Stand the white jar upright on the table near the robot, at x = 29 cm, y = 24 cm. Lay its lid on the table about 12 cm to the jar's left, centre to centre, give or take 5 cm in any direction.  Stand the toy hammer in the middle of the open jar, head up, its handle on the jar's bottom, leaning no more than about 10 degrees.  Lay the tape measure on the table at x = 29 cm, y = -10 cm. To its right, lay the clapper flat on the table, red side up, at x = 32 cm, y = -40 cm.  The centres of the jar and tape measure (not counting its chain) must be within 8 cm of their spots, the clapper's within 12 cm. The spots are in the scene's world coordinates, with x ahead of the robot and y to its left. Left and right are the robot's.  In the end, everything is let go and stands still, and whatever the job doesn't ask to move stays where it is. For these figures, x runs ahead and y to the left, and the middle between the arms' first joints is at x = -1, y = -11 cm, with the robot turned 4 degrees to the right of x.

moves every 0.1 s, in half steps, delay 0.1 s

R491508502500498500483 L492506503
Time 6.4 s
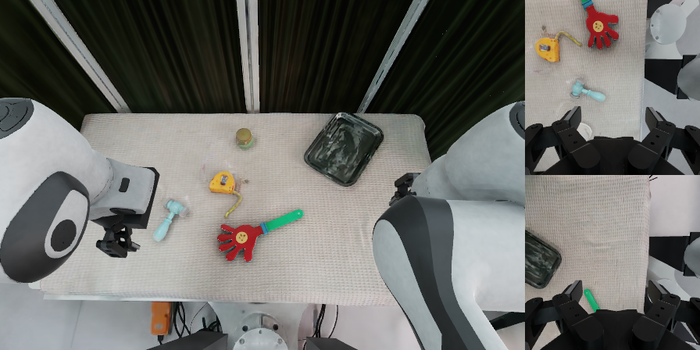C565 R554633283501600501497501400085e548549164 L430635286500600497494497400085e423549171

R484518505500496500483 L486512508
R459540512500492500486 L468528520
R444558519500490500495 L454540529500498500500
R425576524500488500500 L436556538
R420582525500486500500 L429564543503498500500
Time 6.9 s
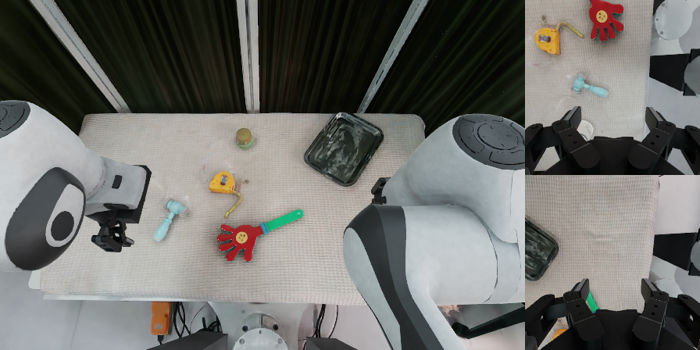C565 R545642285501600501504501400068e548547170 L422641290500600497495497400085e423547177

R417584527498484501500 L425568547
R415584528500484503500 L425566547500498500500
R417584530501486502500 L425564547500496500500
R417584527500486500500 L424562549
R416582526500484500500 L426564545
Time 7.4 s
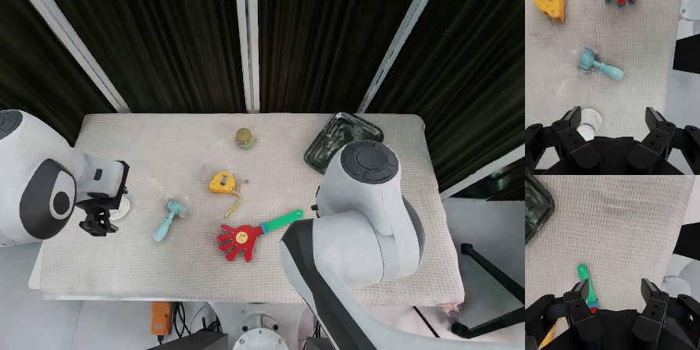C565 R524664292500600501519501402068e547542192 L403658301500600499498499400085e422542198

R417582530500484500500 L425564547500498500500
R418584529500486500500 L426564548
R417584527500486500500 L429564546502498499500
R424574527500486500500 L440554540
R433568525500488500500 L446546535503498500500
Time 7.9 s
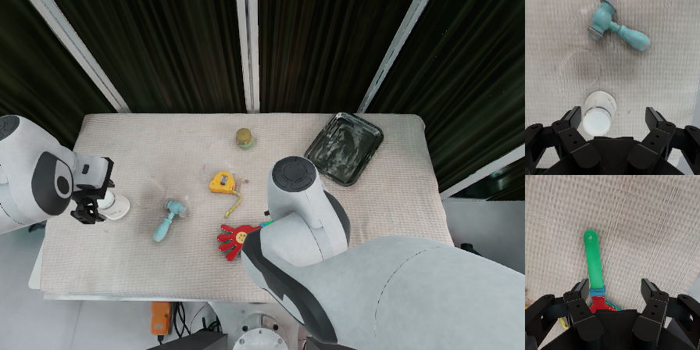C565 R502685298500600500533500406068e541545219 L384675312500600499500499400085e418544223

R448552521500490500500 L458536528
R457544516500492500500 L465532523
R475526510 L478520515
R483516508500498500500 L486512511
R497508505 L497504505
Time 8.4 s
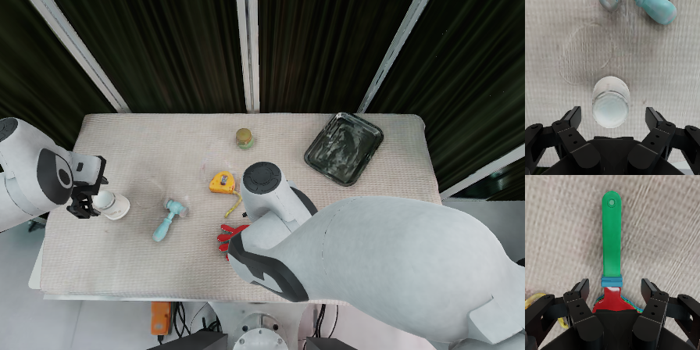C565 R490696301499600500539500408068e536551235 L375682318499600500501500400085e416548235

R498504504 L498504501
hold
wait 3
R497506500 L497508502
R497510500 L495514504
R494514499 L497520505
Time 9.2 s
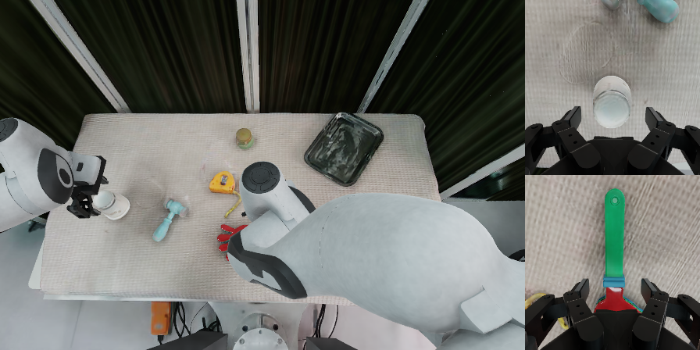C565 R490697302499600500540500408068e536552236 L375683318500600500501500400085e415548236

R496514501 L497520505
R496508501 L498510504
R497508500 L498510501
R500510500 L500514500
R500510500 L501514502
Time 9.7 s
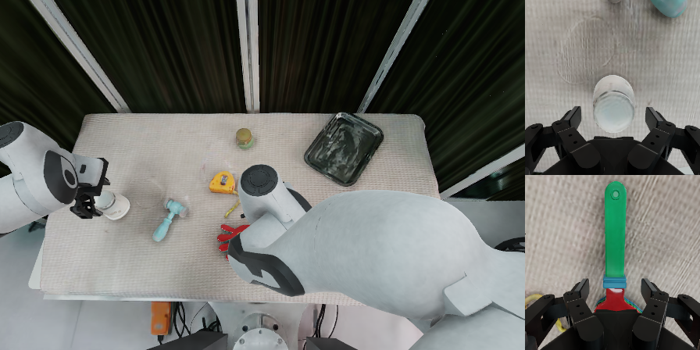C565 R489700301499600500540500408068e535553238 L374687319500600500501500400085e415550240

R498510501 L501514502
R498510501 L501514502
R500508500 L500512500
R500508500 L500514500
R501506502 L500514500
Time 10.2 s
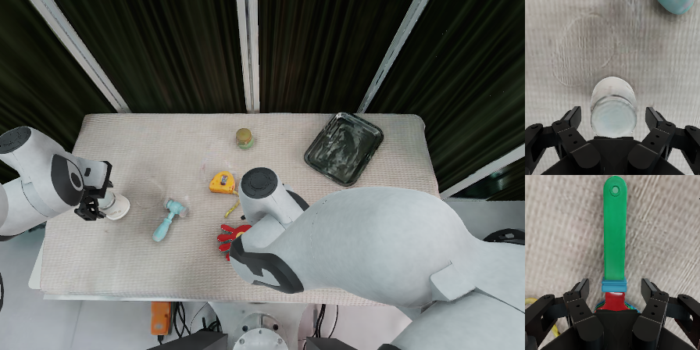C565 R489703301499600500540500408068e534555240 L374691319500600500501500400085e414552243

R498506501 L500510500
R498504501 L498514501
L501514502
L501512502
L498516501
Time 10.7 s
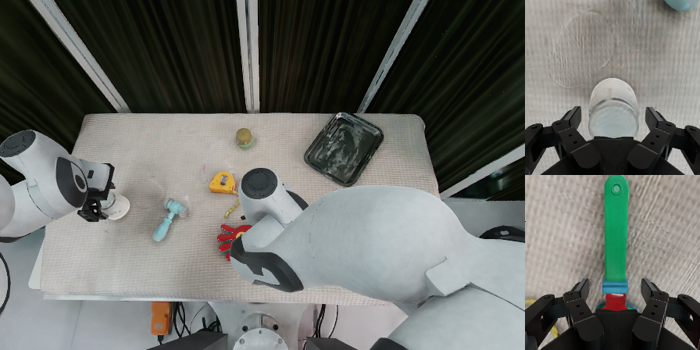C565 R489704302499600500540500408068e534555241 L374694319500600500501500400085e414553245

L498514501
L498512501
L501512502
L502510503
L500510500
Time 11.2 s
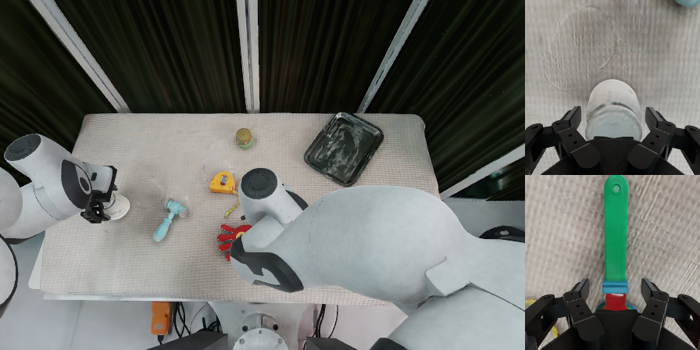C565 R489704302499600500540500408068e534555241 L374698319500600500501500400085e414554247

L498504501
hold
hold
hold
hold
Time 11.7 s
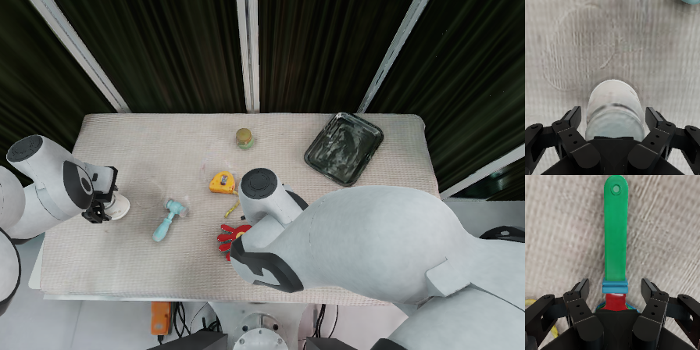C565 R489704301499600500540500408068e534555241 L374699319499600500501500400085e413555248

R500500500500500500460 L502498499500498500460
R500498500500500500460 L502498499500498500460
R500498500500500500460 L502498499500500500460
R500500500500500500460 L500500500500500500460
R500502500500500500460 L500500500500500500460
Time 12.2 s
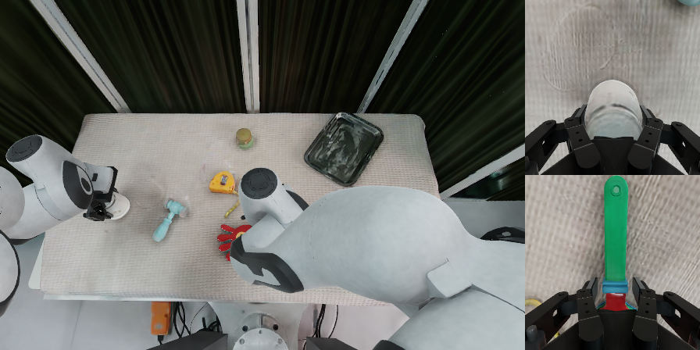C565 R489703302499600500540500408041e534555241 L374698319500600500501500400065e413555248

R500502500500500500463 L498500501500500500460
R500502500500500500469 L498500501500500500460
R500502500500500500469
R500488500500500500469 L498492501
R500474500 L498484501
R510448497 L505472491
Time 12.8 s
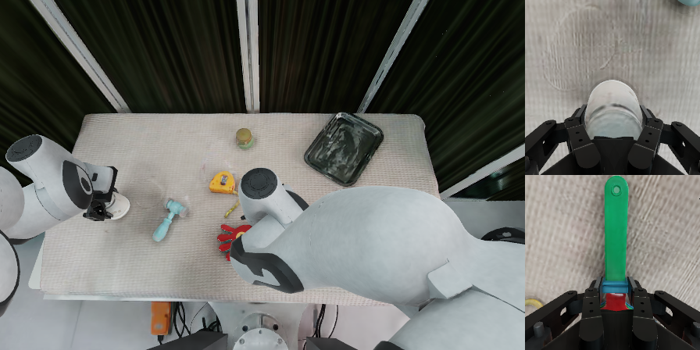C565 R489702302499600500540500408031e535554239 L374698319500600500501500400064e414554247

R519432492 L511462481
R559450484 L527472456
R587476478 L534486440
R616498473 L543498425
R621496473 L543498425
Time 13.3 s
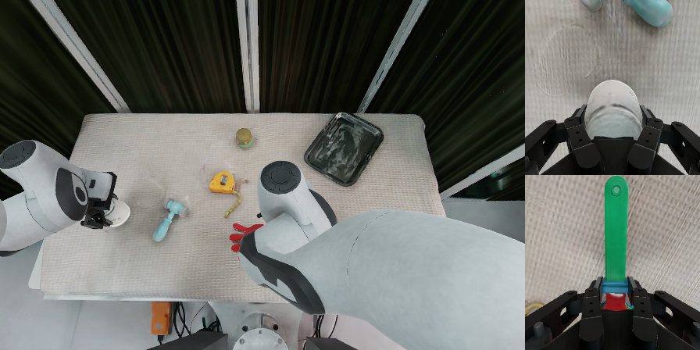C565 R503692299500600499540499408031e540548228 L379692310500600500501500400064e416549237

R623494472 L543496425
R622496470 L543498425
R623498472 L542498427
R626496472 L543498428
R617496474 L537498438
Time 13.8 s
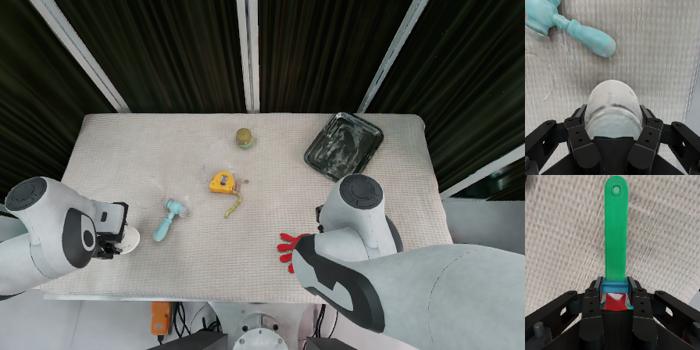C565 R535692291500600499539500408031e547544218 L390693291500600500501500400064e418544222

R607496477 L532498444
R582504481 L525498457
R566508486 L521498466
R541518491 L512498480
R526526495 L507498487
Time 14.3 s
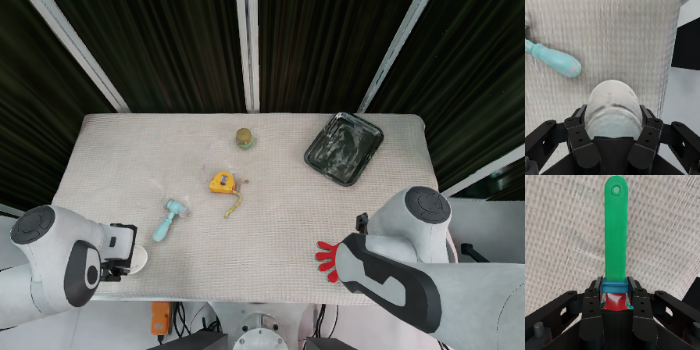C565 R558693286499600500539500408031e551543214 L398693278500600500501500400064e419542211

R512528499 L502498496
R503524500
R501510502
hold
R501498502
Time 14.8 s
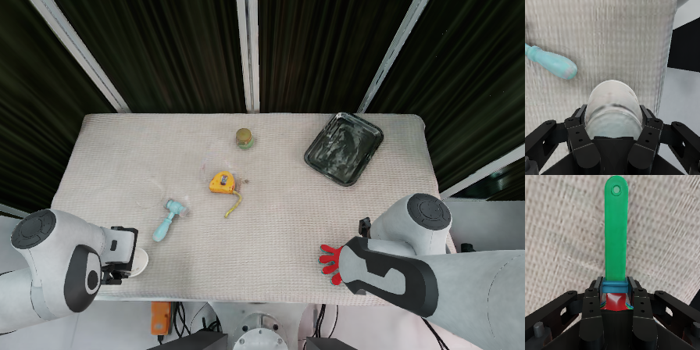C565 R560698286499600500540500408031e553545221 L398692277500600500501500400064e419542210

R501498502
hold
R501508502 L500512500
R500520500 L500524500
R500526500 L500532500
R500524503 L501528502
R501512504502500499537 L500514503500500500521
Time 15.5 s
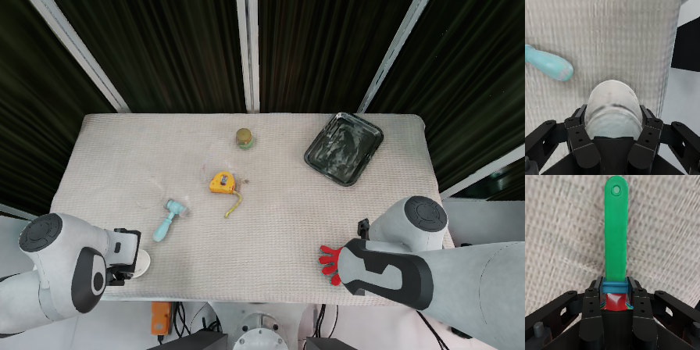C565 R560702285499600500540500408031e553546224 L398697277500600500501500400064e418542215

R501504502500500500537 L498504501500500500521
R502502499500502500537 L498500501500500500521
R500502500500502500529 L500500500499500498515
R500500500500500500520 L500502500499500498506
R500500500500500500511
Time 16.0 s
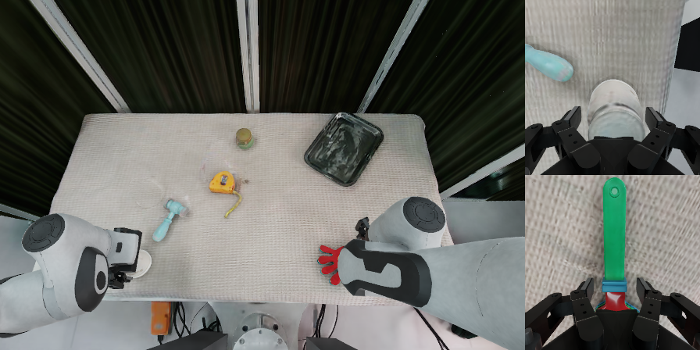C565 R560703286500600500539500408061e554546226 L398698277500600500501500400085e418543217

hold
hold
hold
R498486501 L500486500
R498472501 L500472500
R490446503 L499450498
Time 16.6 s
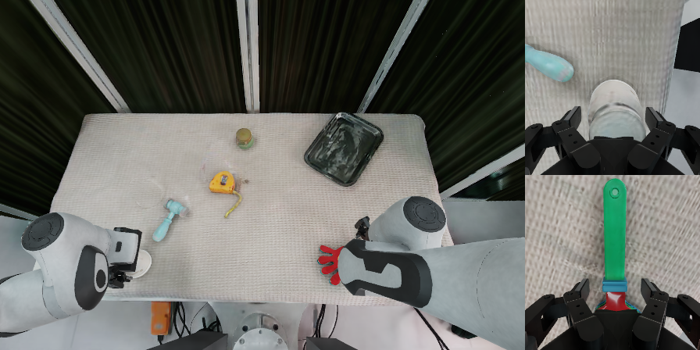C565 R560701286500600500539500408067e553546224 L398697278500600500501500400085e418543216

R482430504 L499440496
R450448521500506500517 L501452494
R424476537500512500517 L502470496
R394506553498512501514 L500492497
R386508559498514501506
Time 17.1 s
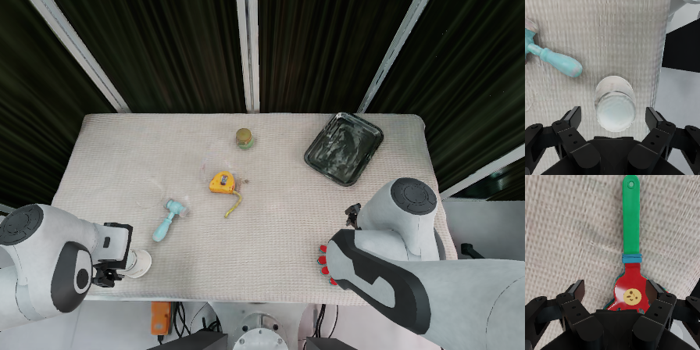C565 R548690292500600501534501406082e549543214 L398686278500600500501500400085e420542200

R386504562500516500500
R387504561499516498500
R387506561499514498500
R387506563499514498500
R387506563499516498500
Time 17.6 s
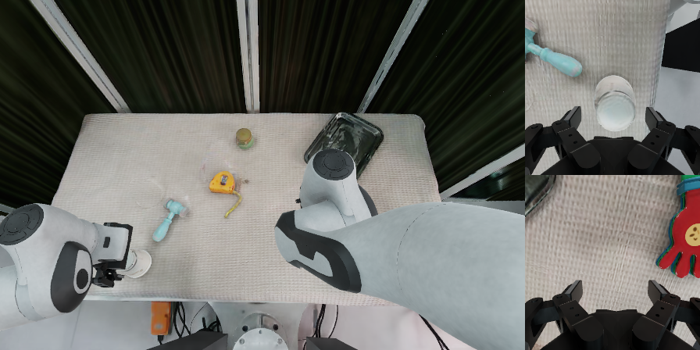C565 R518692307499600501521501402085e544548229 L398686278500600500501500400085e421542200

R389506562499516498500
R387506563500514500500
R389504562500514500500
R389504562499516498500
R388504565499516498500
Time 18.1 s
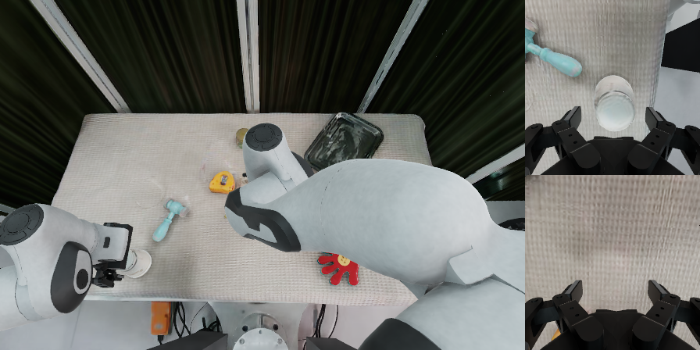C565 R488693322499600501507501400085e534557244 L398686277500600500501500400085e421542199

R394506563499514498500
R405506557499512498500
R426504548500510497500
R438502538500508497500
R463500524
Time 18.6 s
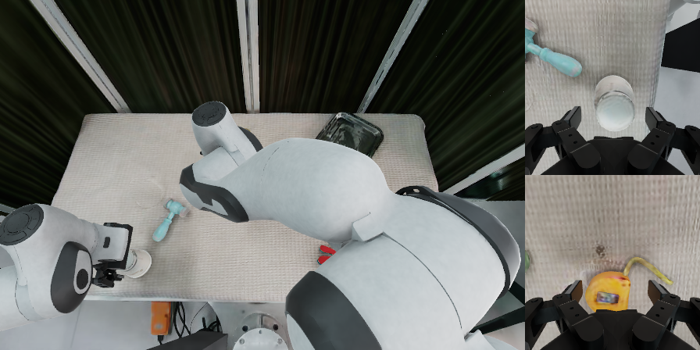C565 R463695336499600500496500400085e523570254 L398686277500600500501500400085e421542199

R478500517500504500500
R495498509
hold
hold
hold
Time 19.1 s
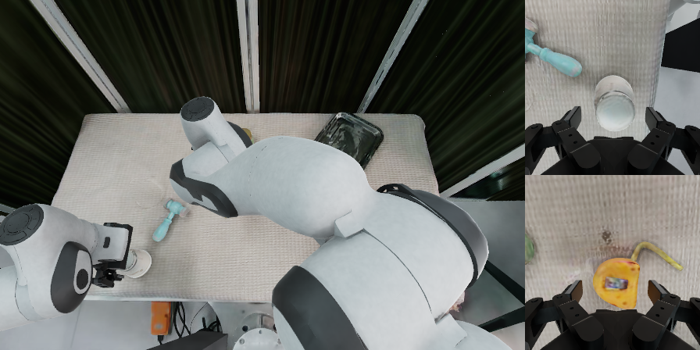C565 R459695338499600500493500400085e521573256 L398686277500600500501500400085e421542199

R497506500499502498500 L498500497
R496510498499506498500 L495500497
R494516499 L496502498500500500460
R496516501503504500500 L500502500500500500460
R497518502 L500502500500500500460
R500518500 L500502500500500500460
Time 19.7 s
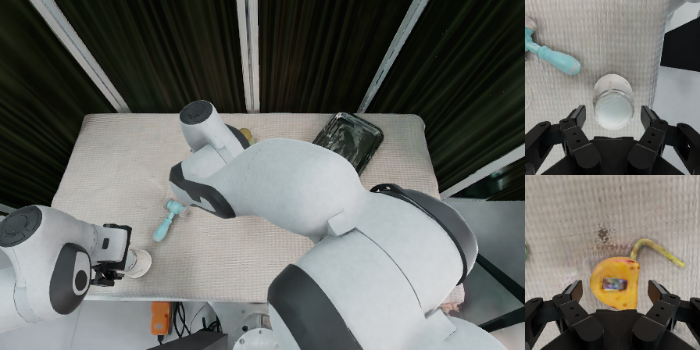C565 R457698338500600500490500401085e519575257 L398686277500600500502500400069e421542199

R501518502 L500502500500500500460
R501516504 L500502500500500500460
R501518504 L500496500500500500460
R500518503 L500488500500500500460
R500516503 L500482500500500500460
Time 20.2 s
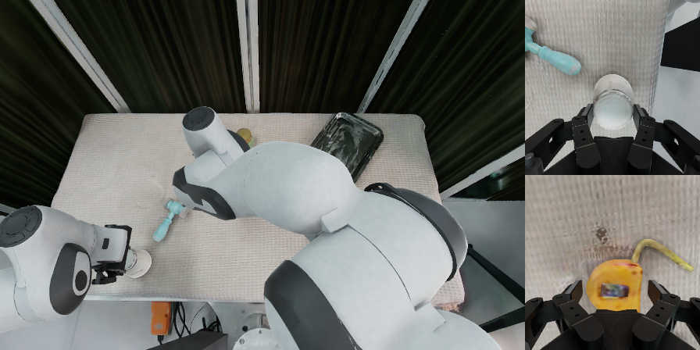C565 R458702338499600500490500401085e519577258 L398686277500600500502500400052e421542198

R500514503 L500476500
R500508503 L500480500
L499482498
L499488498
L499494498
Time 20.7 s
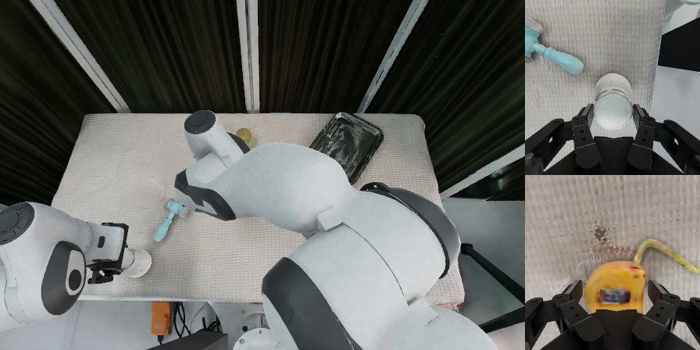C565 R457705338499600500490500401085e518578259 L398682277500600501502501400052e422542194

hold
hold
R500498500500500500460
R500498500500500500460
R500498500500500500460
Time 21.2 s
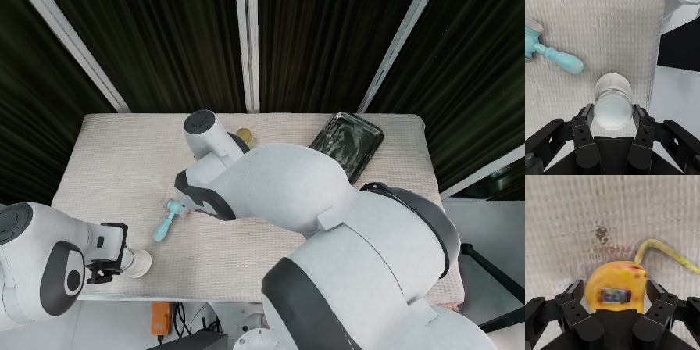C565 R458705338500600501490501401081e518578259 L398681277500600501502501400052e422542193

R500500500500500500460
R502500499499500498460
R500500500499500498460
R500488500500500500460 L493498501
R498476501 L486498501
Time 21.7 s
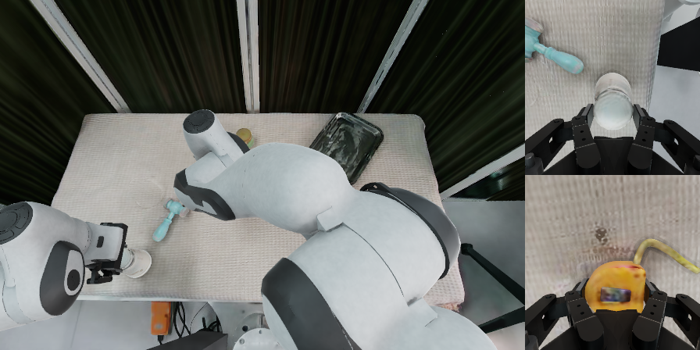C565 R458704338500600500490500401065e518577258 L398681277500600500502500400052e422542193

R507456487 L466498499
R515446470 L450500498
R531462432 L429498497
R542486408 L419498500
R552502388 L416500500
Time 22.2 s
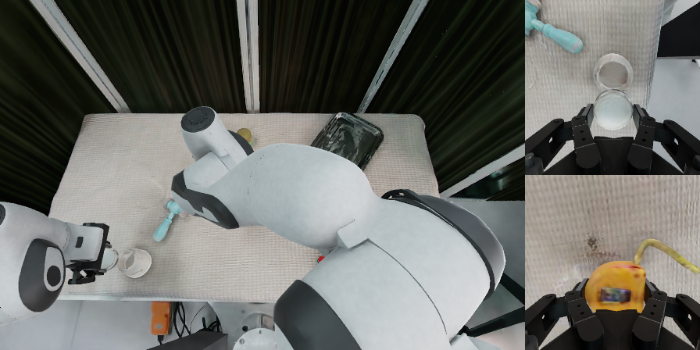C565 R462695330501600501490501401065e522568251 L386680277500600501502501400052e420542196

R555500388 L420504499
R555492388 L439518500
R553494387 L453530501
R550498395 L474546503
R547498402 L485550504
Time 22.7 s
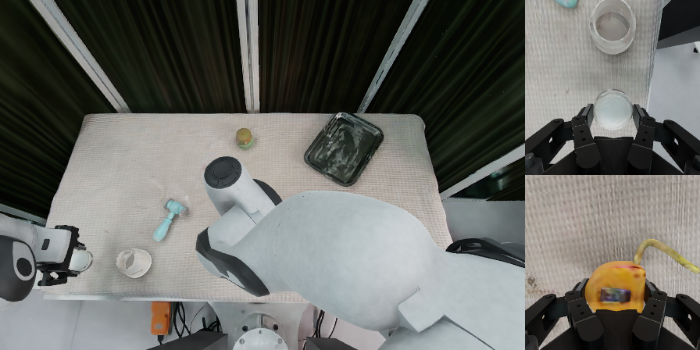C565 R475695301500600501490501401065e529554236 L369684276500600500502500400052e416542207

R538498422 L495552504
R531500435 L497552502
R519506460 L500546503
R513512474 L500538503
R504514489 L500524503
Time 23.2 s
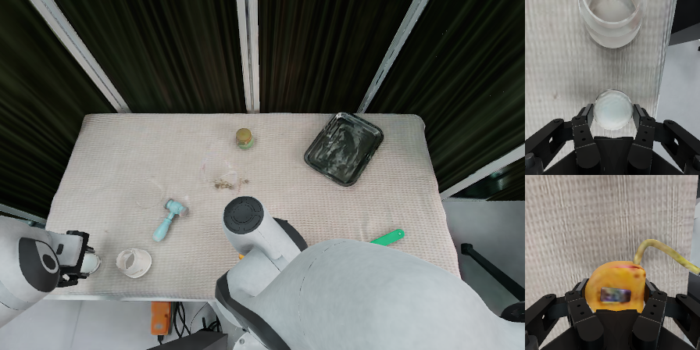C565 R484696284500600501490501401065e533548227 L368697276500600500502500400052e412545223

R500516497 L497516502
R498512501 L498506501
R498506501
hold
hold
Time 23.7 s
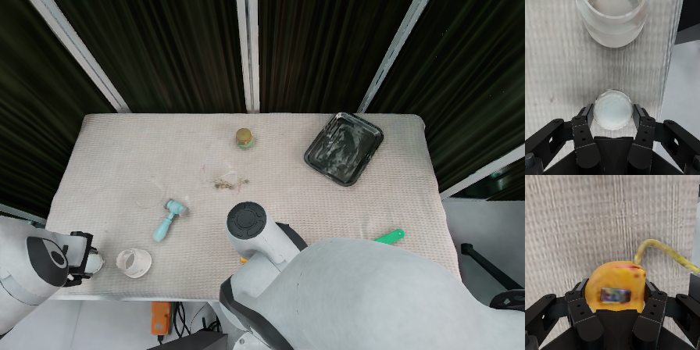C565 R484699283500600501490501401065e532549228 L368700276500600500502500400052e412546228

hold
hold
R501508502 L500506500
R501518502 L500514500
R500526500 L500518500
R497526500 L500516503
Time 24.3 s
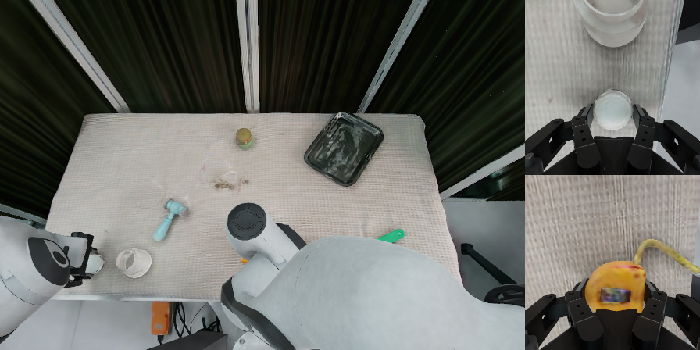C565 R484700283500600501490501401065e531550229 L368700276500600500502500400052e412546228

R498512501500500500520 L498506504500500500524
R498504501500500500520 L498502501500500500524
R498500501500500500520 L498502501500500500524
R500500500500500500513 L500502500500500500518
L500502500500500500510
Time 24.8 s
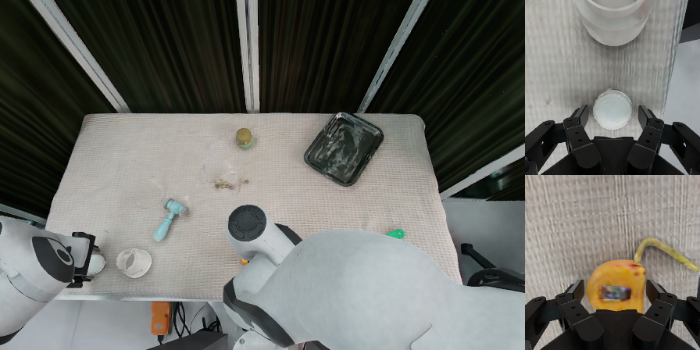C565 R484704283500600501490501401082e530551232 L368702276500600500502500400070e411547231

hold
hold
hold
R502490499 L502488503
R502478499 L504474505
R502444499 L512440509
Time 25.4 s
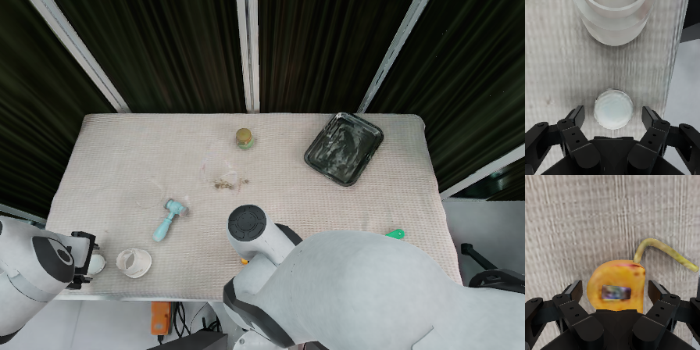C565 R484703284500600501489501401085e531550230 L368701277499600501501501400076e412547229

R503418498 L519414508
R530408499 L534408517497494502500
R554418498 L543418525495488507500
R591442502 L565452543485472520509
R606452503 L576474555478456530509
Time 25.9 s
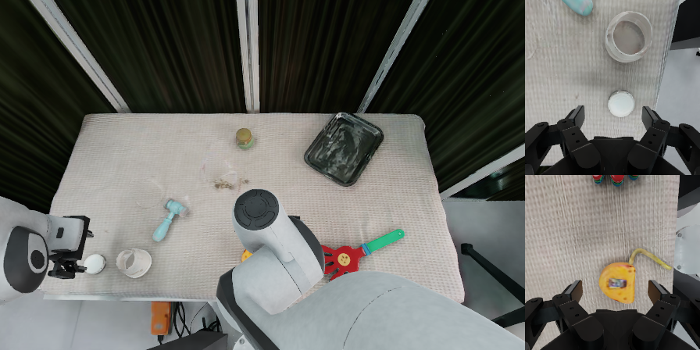C565 R492683284500600501489501401085e540543212 L375682282496600499509499400077e416542209

R615458504 L584492561474448538506
R612456503 L586494567475446540500
R609454503 L587502569474444541500e521520614
R609454503 L588512570475444540500e523532632
R612456503 L586528570476448537500
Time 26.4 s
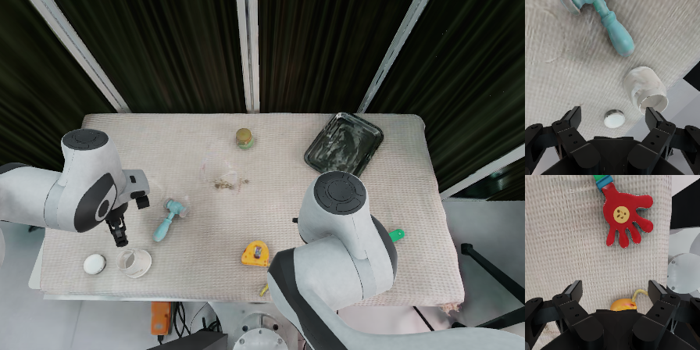C565 R521671285500600501489501401085e549542193 L397681297474592472552489415085e422545225

R611456505 L576534565476450534500
R602460504 L567534559478454530500
R592464504 L562532556481458528500
R569472504 L548524541486468524500
R557478504 L539518533489474519500
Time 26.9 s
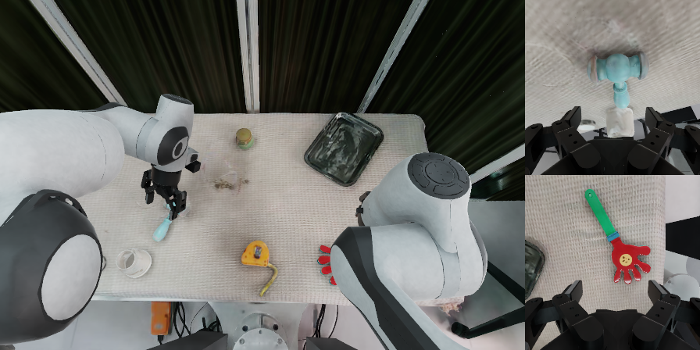C565 R547661287499600501489501401085e554543181 L416691312468576444584495446085e428561258

R534486501 L524508521494482512500
R524490501 L511504514493490508500
R510496500 L502498506497496505500
R504498499 L500496503
L497496500
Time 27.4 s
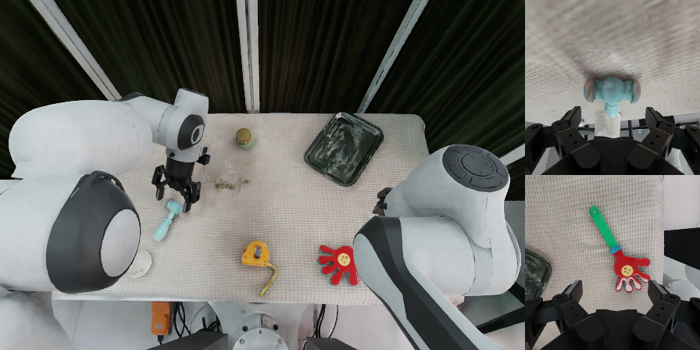C565 R554658287500600501489501401085e554544179 L421694316469570436590499456085e431570267

L496496498
L499496498
L500496500
hold
hold
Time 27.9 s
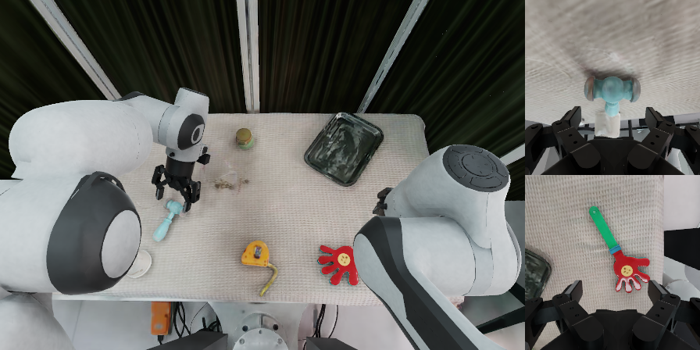C565 R554658287500600501489501401085e554544179 L422694316469570436590500456085e431570266

hold
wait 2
L499506498500504500500
L498512494500508500500
L498518494500508500500
L499520496
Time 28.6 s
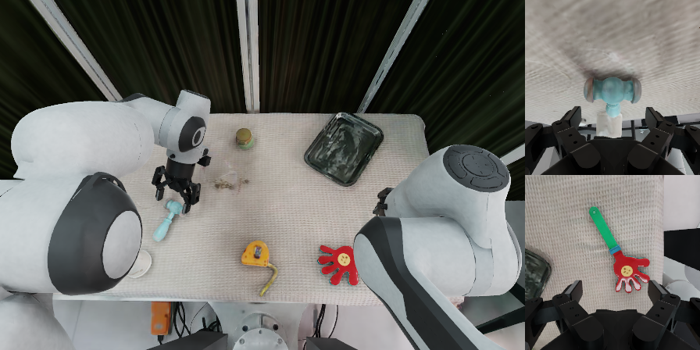C565 R554658287500600501490501401085e554544179 L421695315467570437588500453085e432570267

L498520501
L497520502
L497520502
L498520504
L498520504
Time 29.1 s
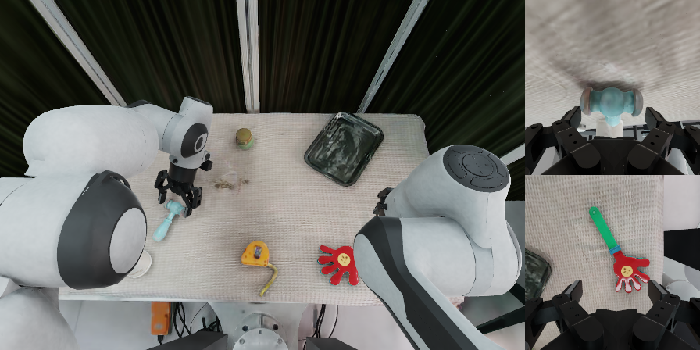C565 R554658287500600501490501401085e554544179 L421699314466570437588500453085e432572268

L498520504
L498518501
L498516501
L497510502
L498504504
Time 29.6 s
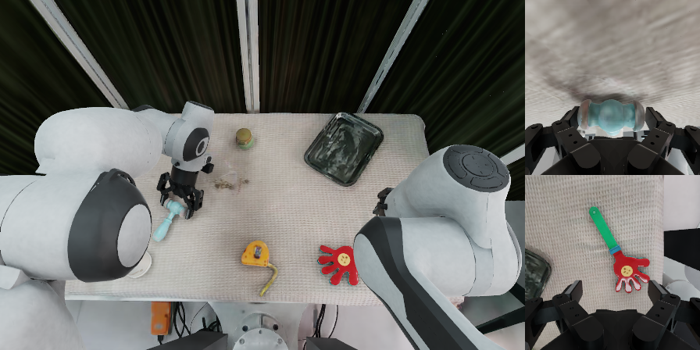C565 R554658287500600501490501401085e554544179 L421704314466570437588500453085e432574270

L498502504
hold
hold
hold
L500500503500500500460
L501500502500500500460
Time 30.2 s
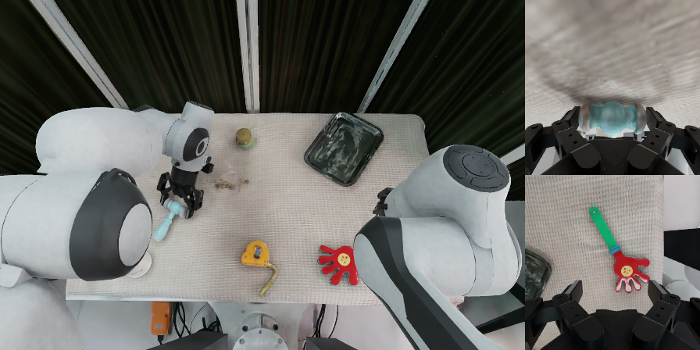C565 R554658287500600501490501401085e554544179 L421704315466570437588500452085e432575270

L500500500500500500460
L500500500500500500460
L500500500500500500460
L500500500500500500460
L500488500
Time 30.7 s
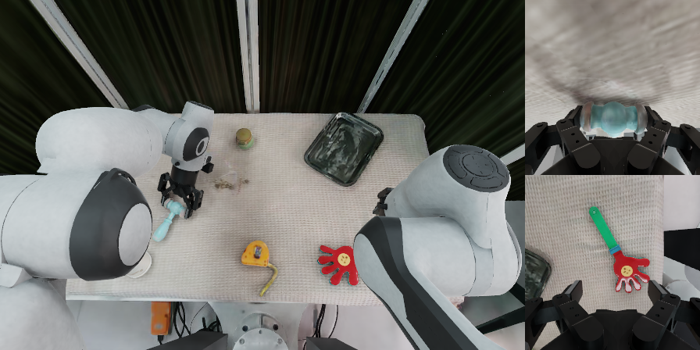C565 R554658287500600501490501401085e554544179 L421704315466570437588500452077e432573269

L500474500
L498446494507504492490
L494426489513508484490
L487416477525516467490
L484418470531522455490
L482422464536522452490
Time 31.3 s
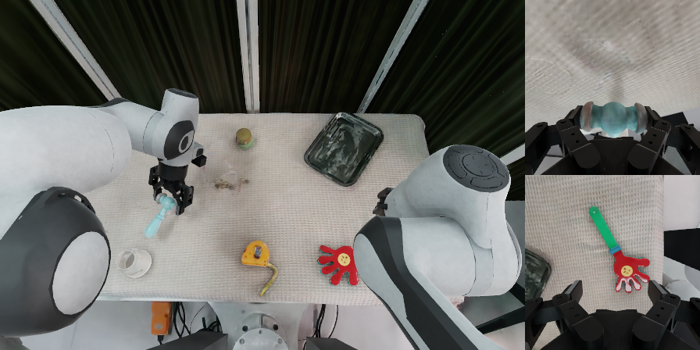C565 R554658287500600501490501401085e554544179 L420688314473582449583492444077e428560254

L483422462534522453490
L488426469534522453490
L488428466534522453490
L482436461536522452490
L478442456534522450490
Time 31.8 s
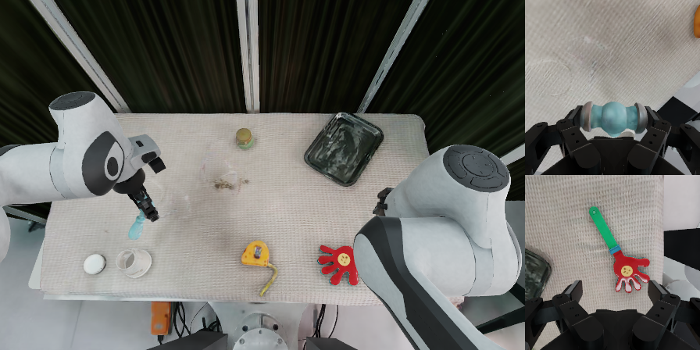C565 R554658287500600501490501401085e554544179 L415668305505598480562481424077e423543219

L473458450534522450490
L472466448536522452490
L469478441536524452490
L466484435536524452490
L465494439531520455490
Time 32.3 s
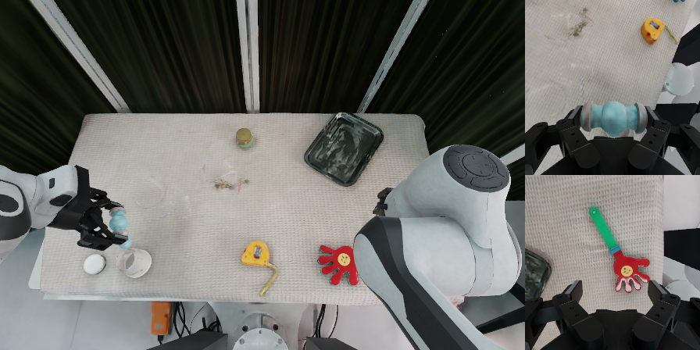C565 R554658287500600501490501401085e554544179 L406659291546589505537486408077e421542196

L465498443529518459490
L474498457524516469490
L477498467519512475490
L488496481512508483490
L493498488509504488490
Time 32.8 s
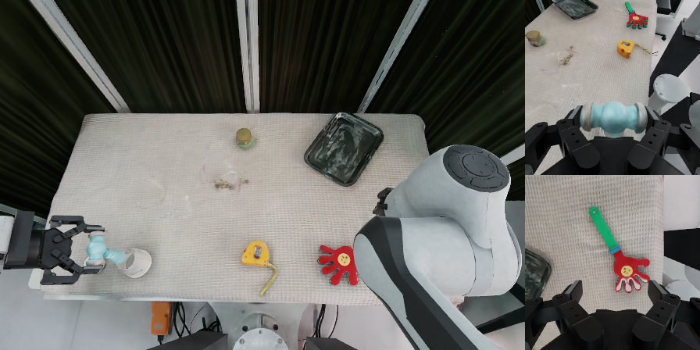C565 R554658287500600501490501401085e554544179 L399658278571570513521497402077e415543196

L498498497505502496490
hold
L502498503
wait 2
L502508503
L501518502
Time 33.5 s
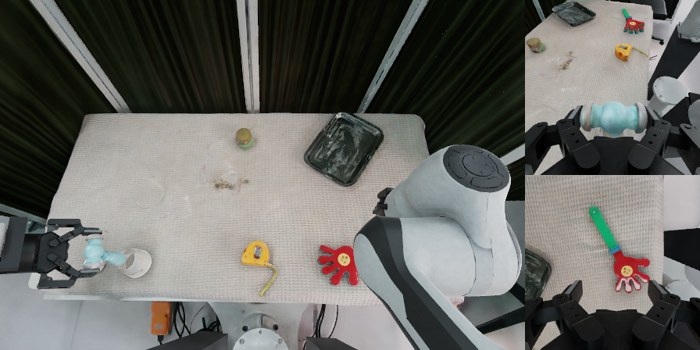C565 R554658287500600501490501401085e554544179 L398658277573567514519499402077e414542198

L501530502
L502534503
L504534505
L502534503
L500534503
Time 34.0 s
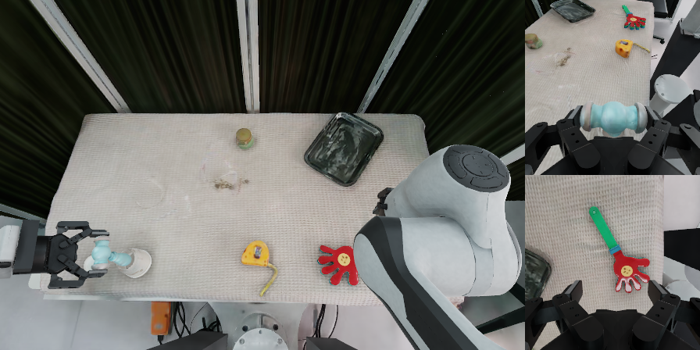C565 R554658287500600501490501401085e554544179 L399665278573567514519499402077e413542204

L498532501
L497534502
L494536502
L491538502
L490536503
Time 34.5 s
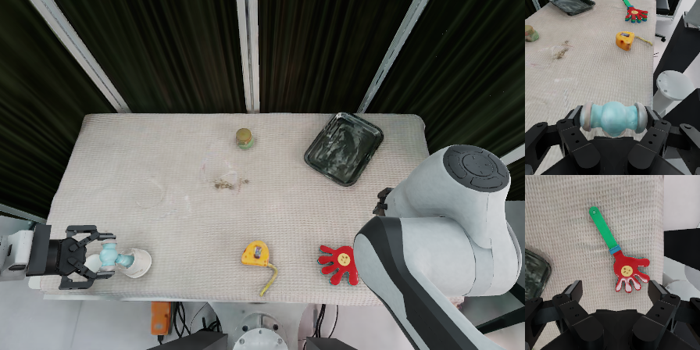C565 R554658287500600501490501401085e554544179 L398674278573567514519499402077e411543213

L492526503
L497520502
L496512501
L496510501
L497506500500500500514
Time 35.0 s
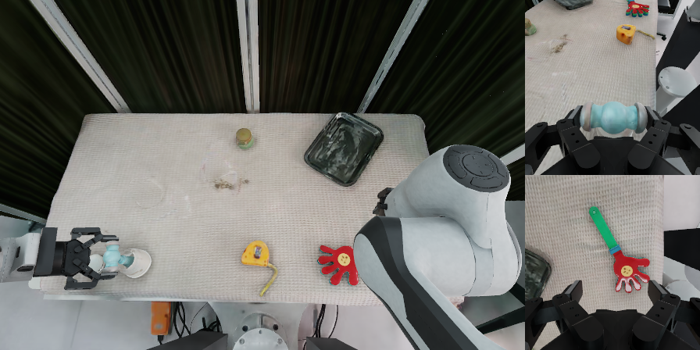C565 R554658287500600501490501401085e554544179 L397679278573567514519499402077e410544221

L498504501500500500507
L498502501500500500507
hold
hold
hold
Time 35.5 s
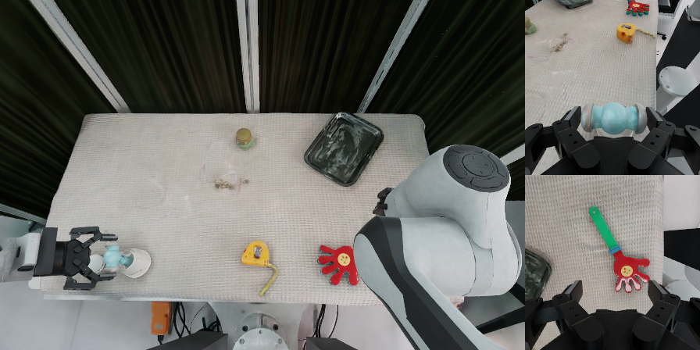C565 R554658287500600501490501401085e554544179 L397680278573567514519499402085e410545221

L494496499
L488488497
L481480495
L477476493
L475470494
L474464493
L468446492
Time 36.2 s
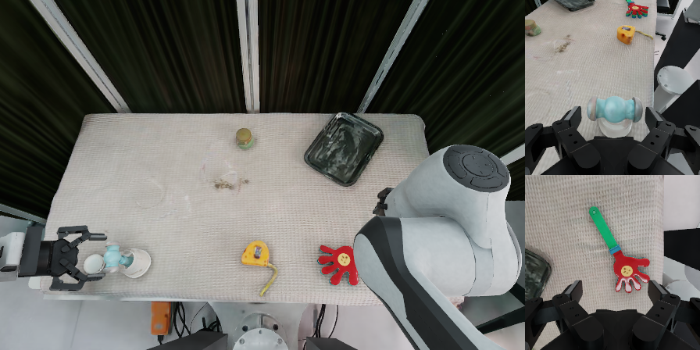C565 R554658287500600501490501401085e554544179 L391674277573567514519500402085e409544218

L461432490
L463436488
L471450489
L485472494
L489482496
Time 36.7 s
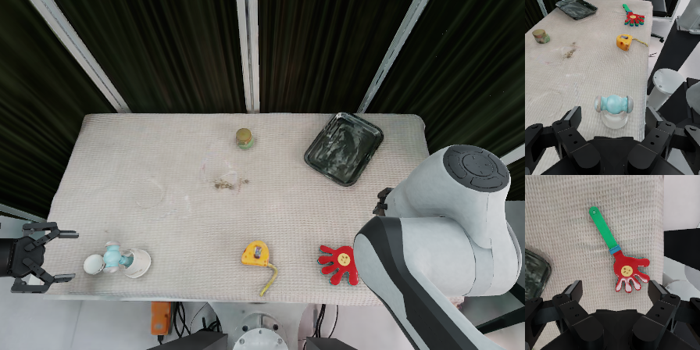C565 R554658287500600501490501401085e554544179 L383661276573567514519500402085e410543210

L495492497
L498496497
hold
hold
hold
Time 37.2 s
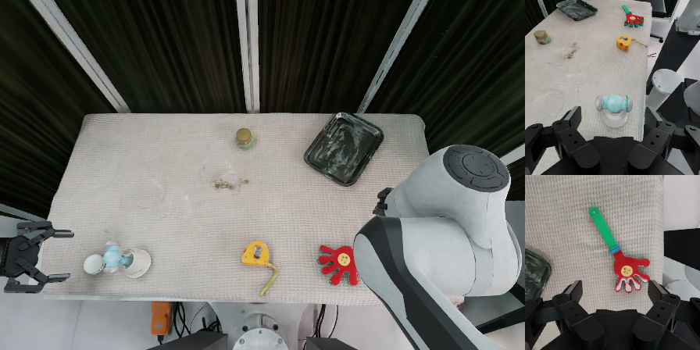C565 R554658287500600501490501401085e554544179 L382659275573567514519499402085e410543209

hold
hold
hold
hold
hold
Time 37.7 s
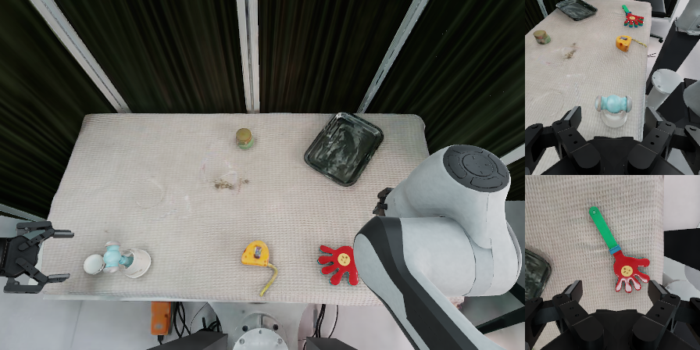C565 R554658287500600501490501401085e554544179 L382659275573567514519499402085e410543209

hold
hold
hold
hold
hold
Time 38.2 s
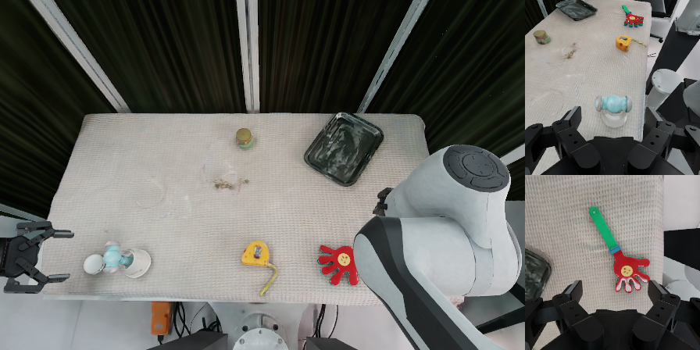C565 R554658287500600501490501401085e554544179 L382659275573567514519499402085e410543209

done
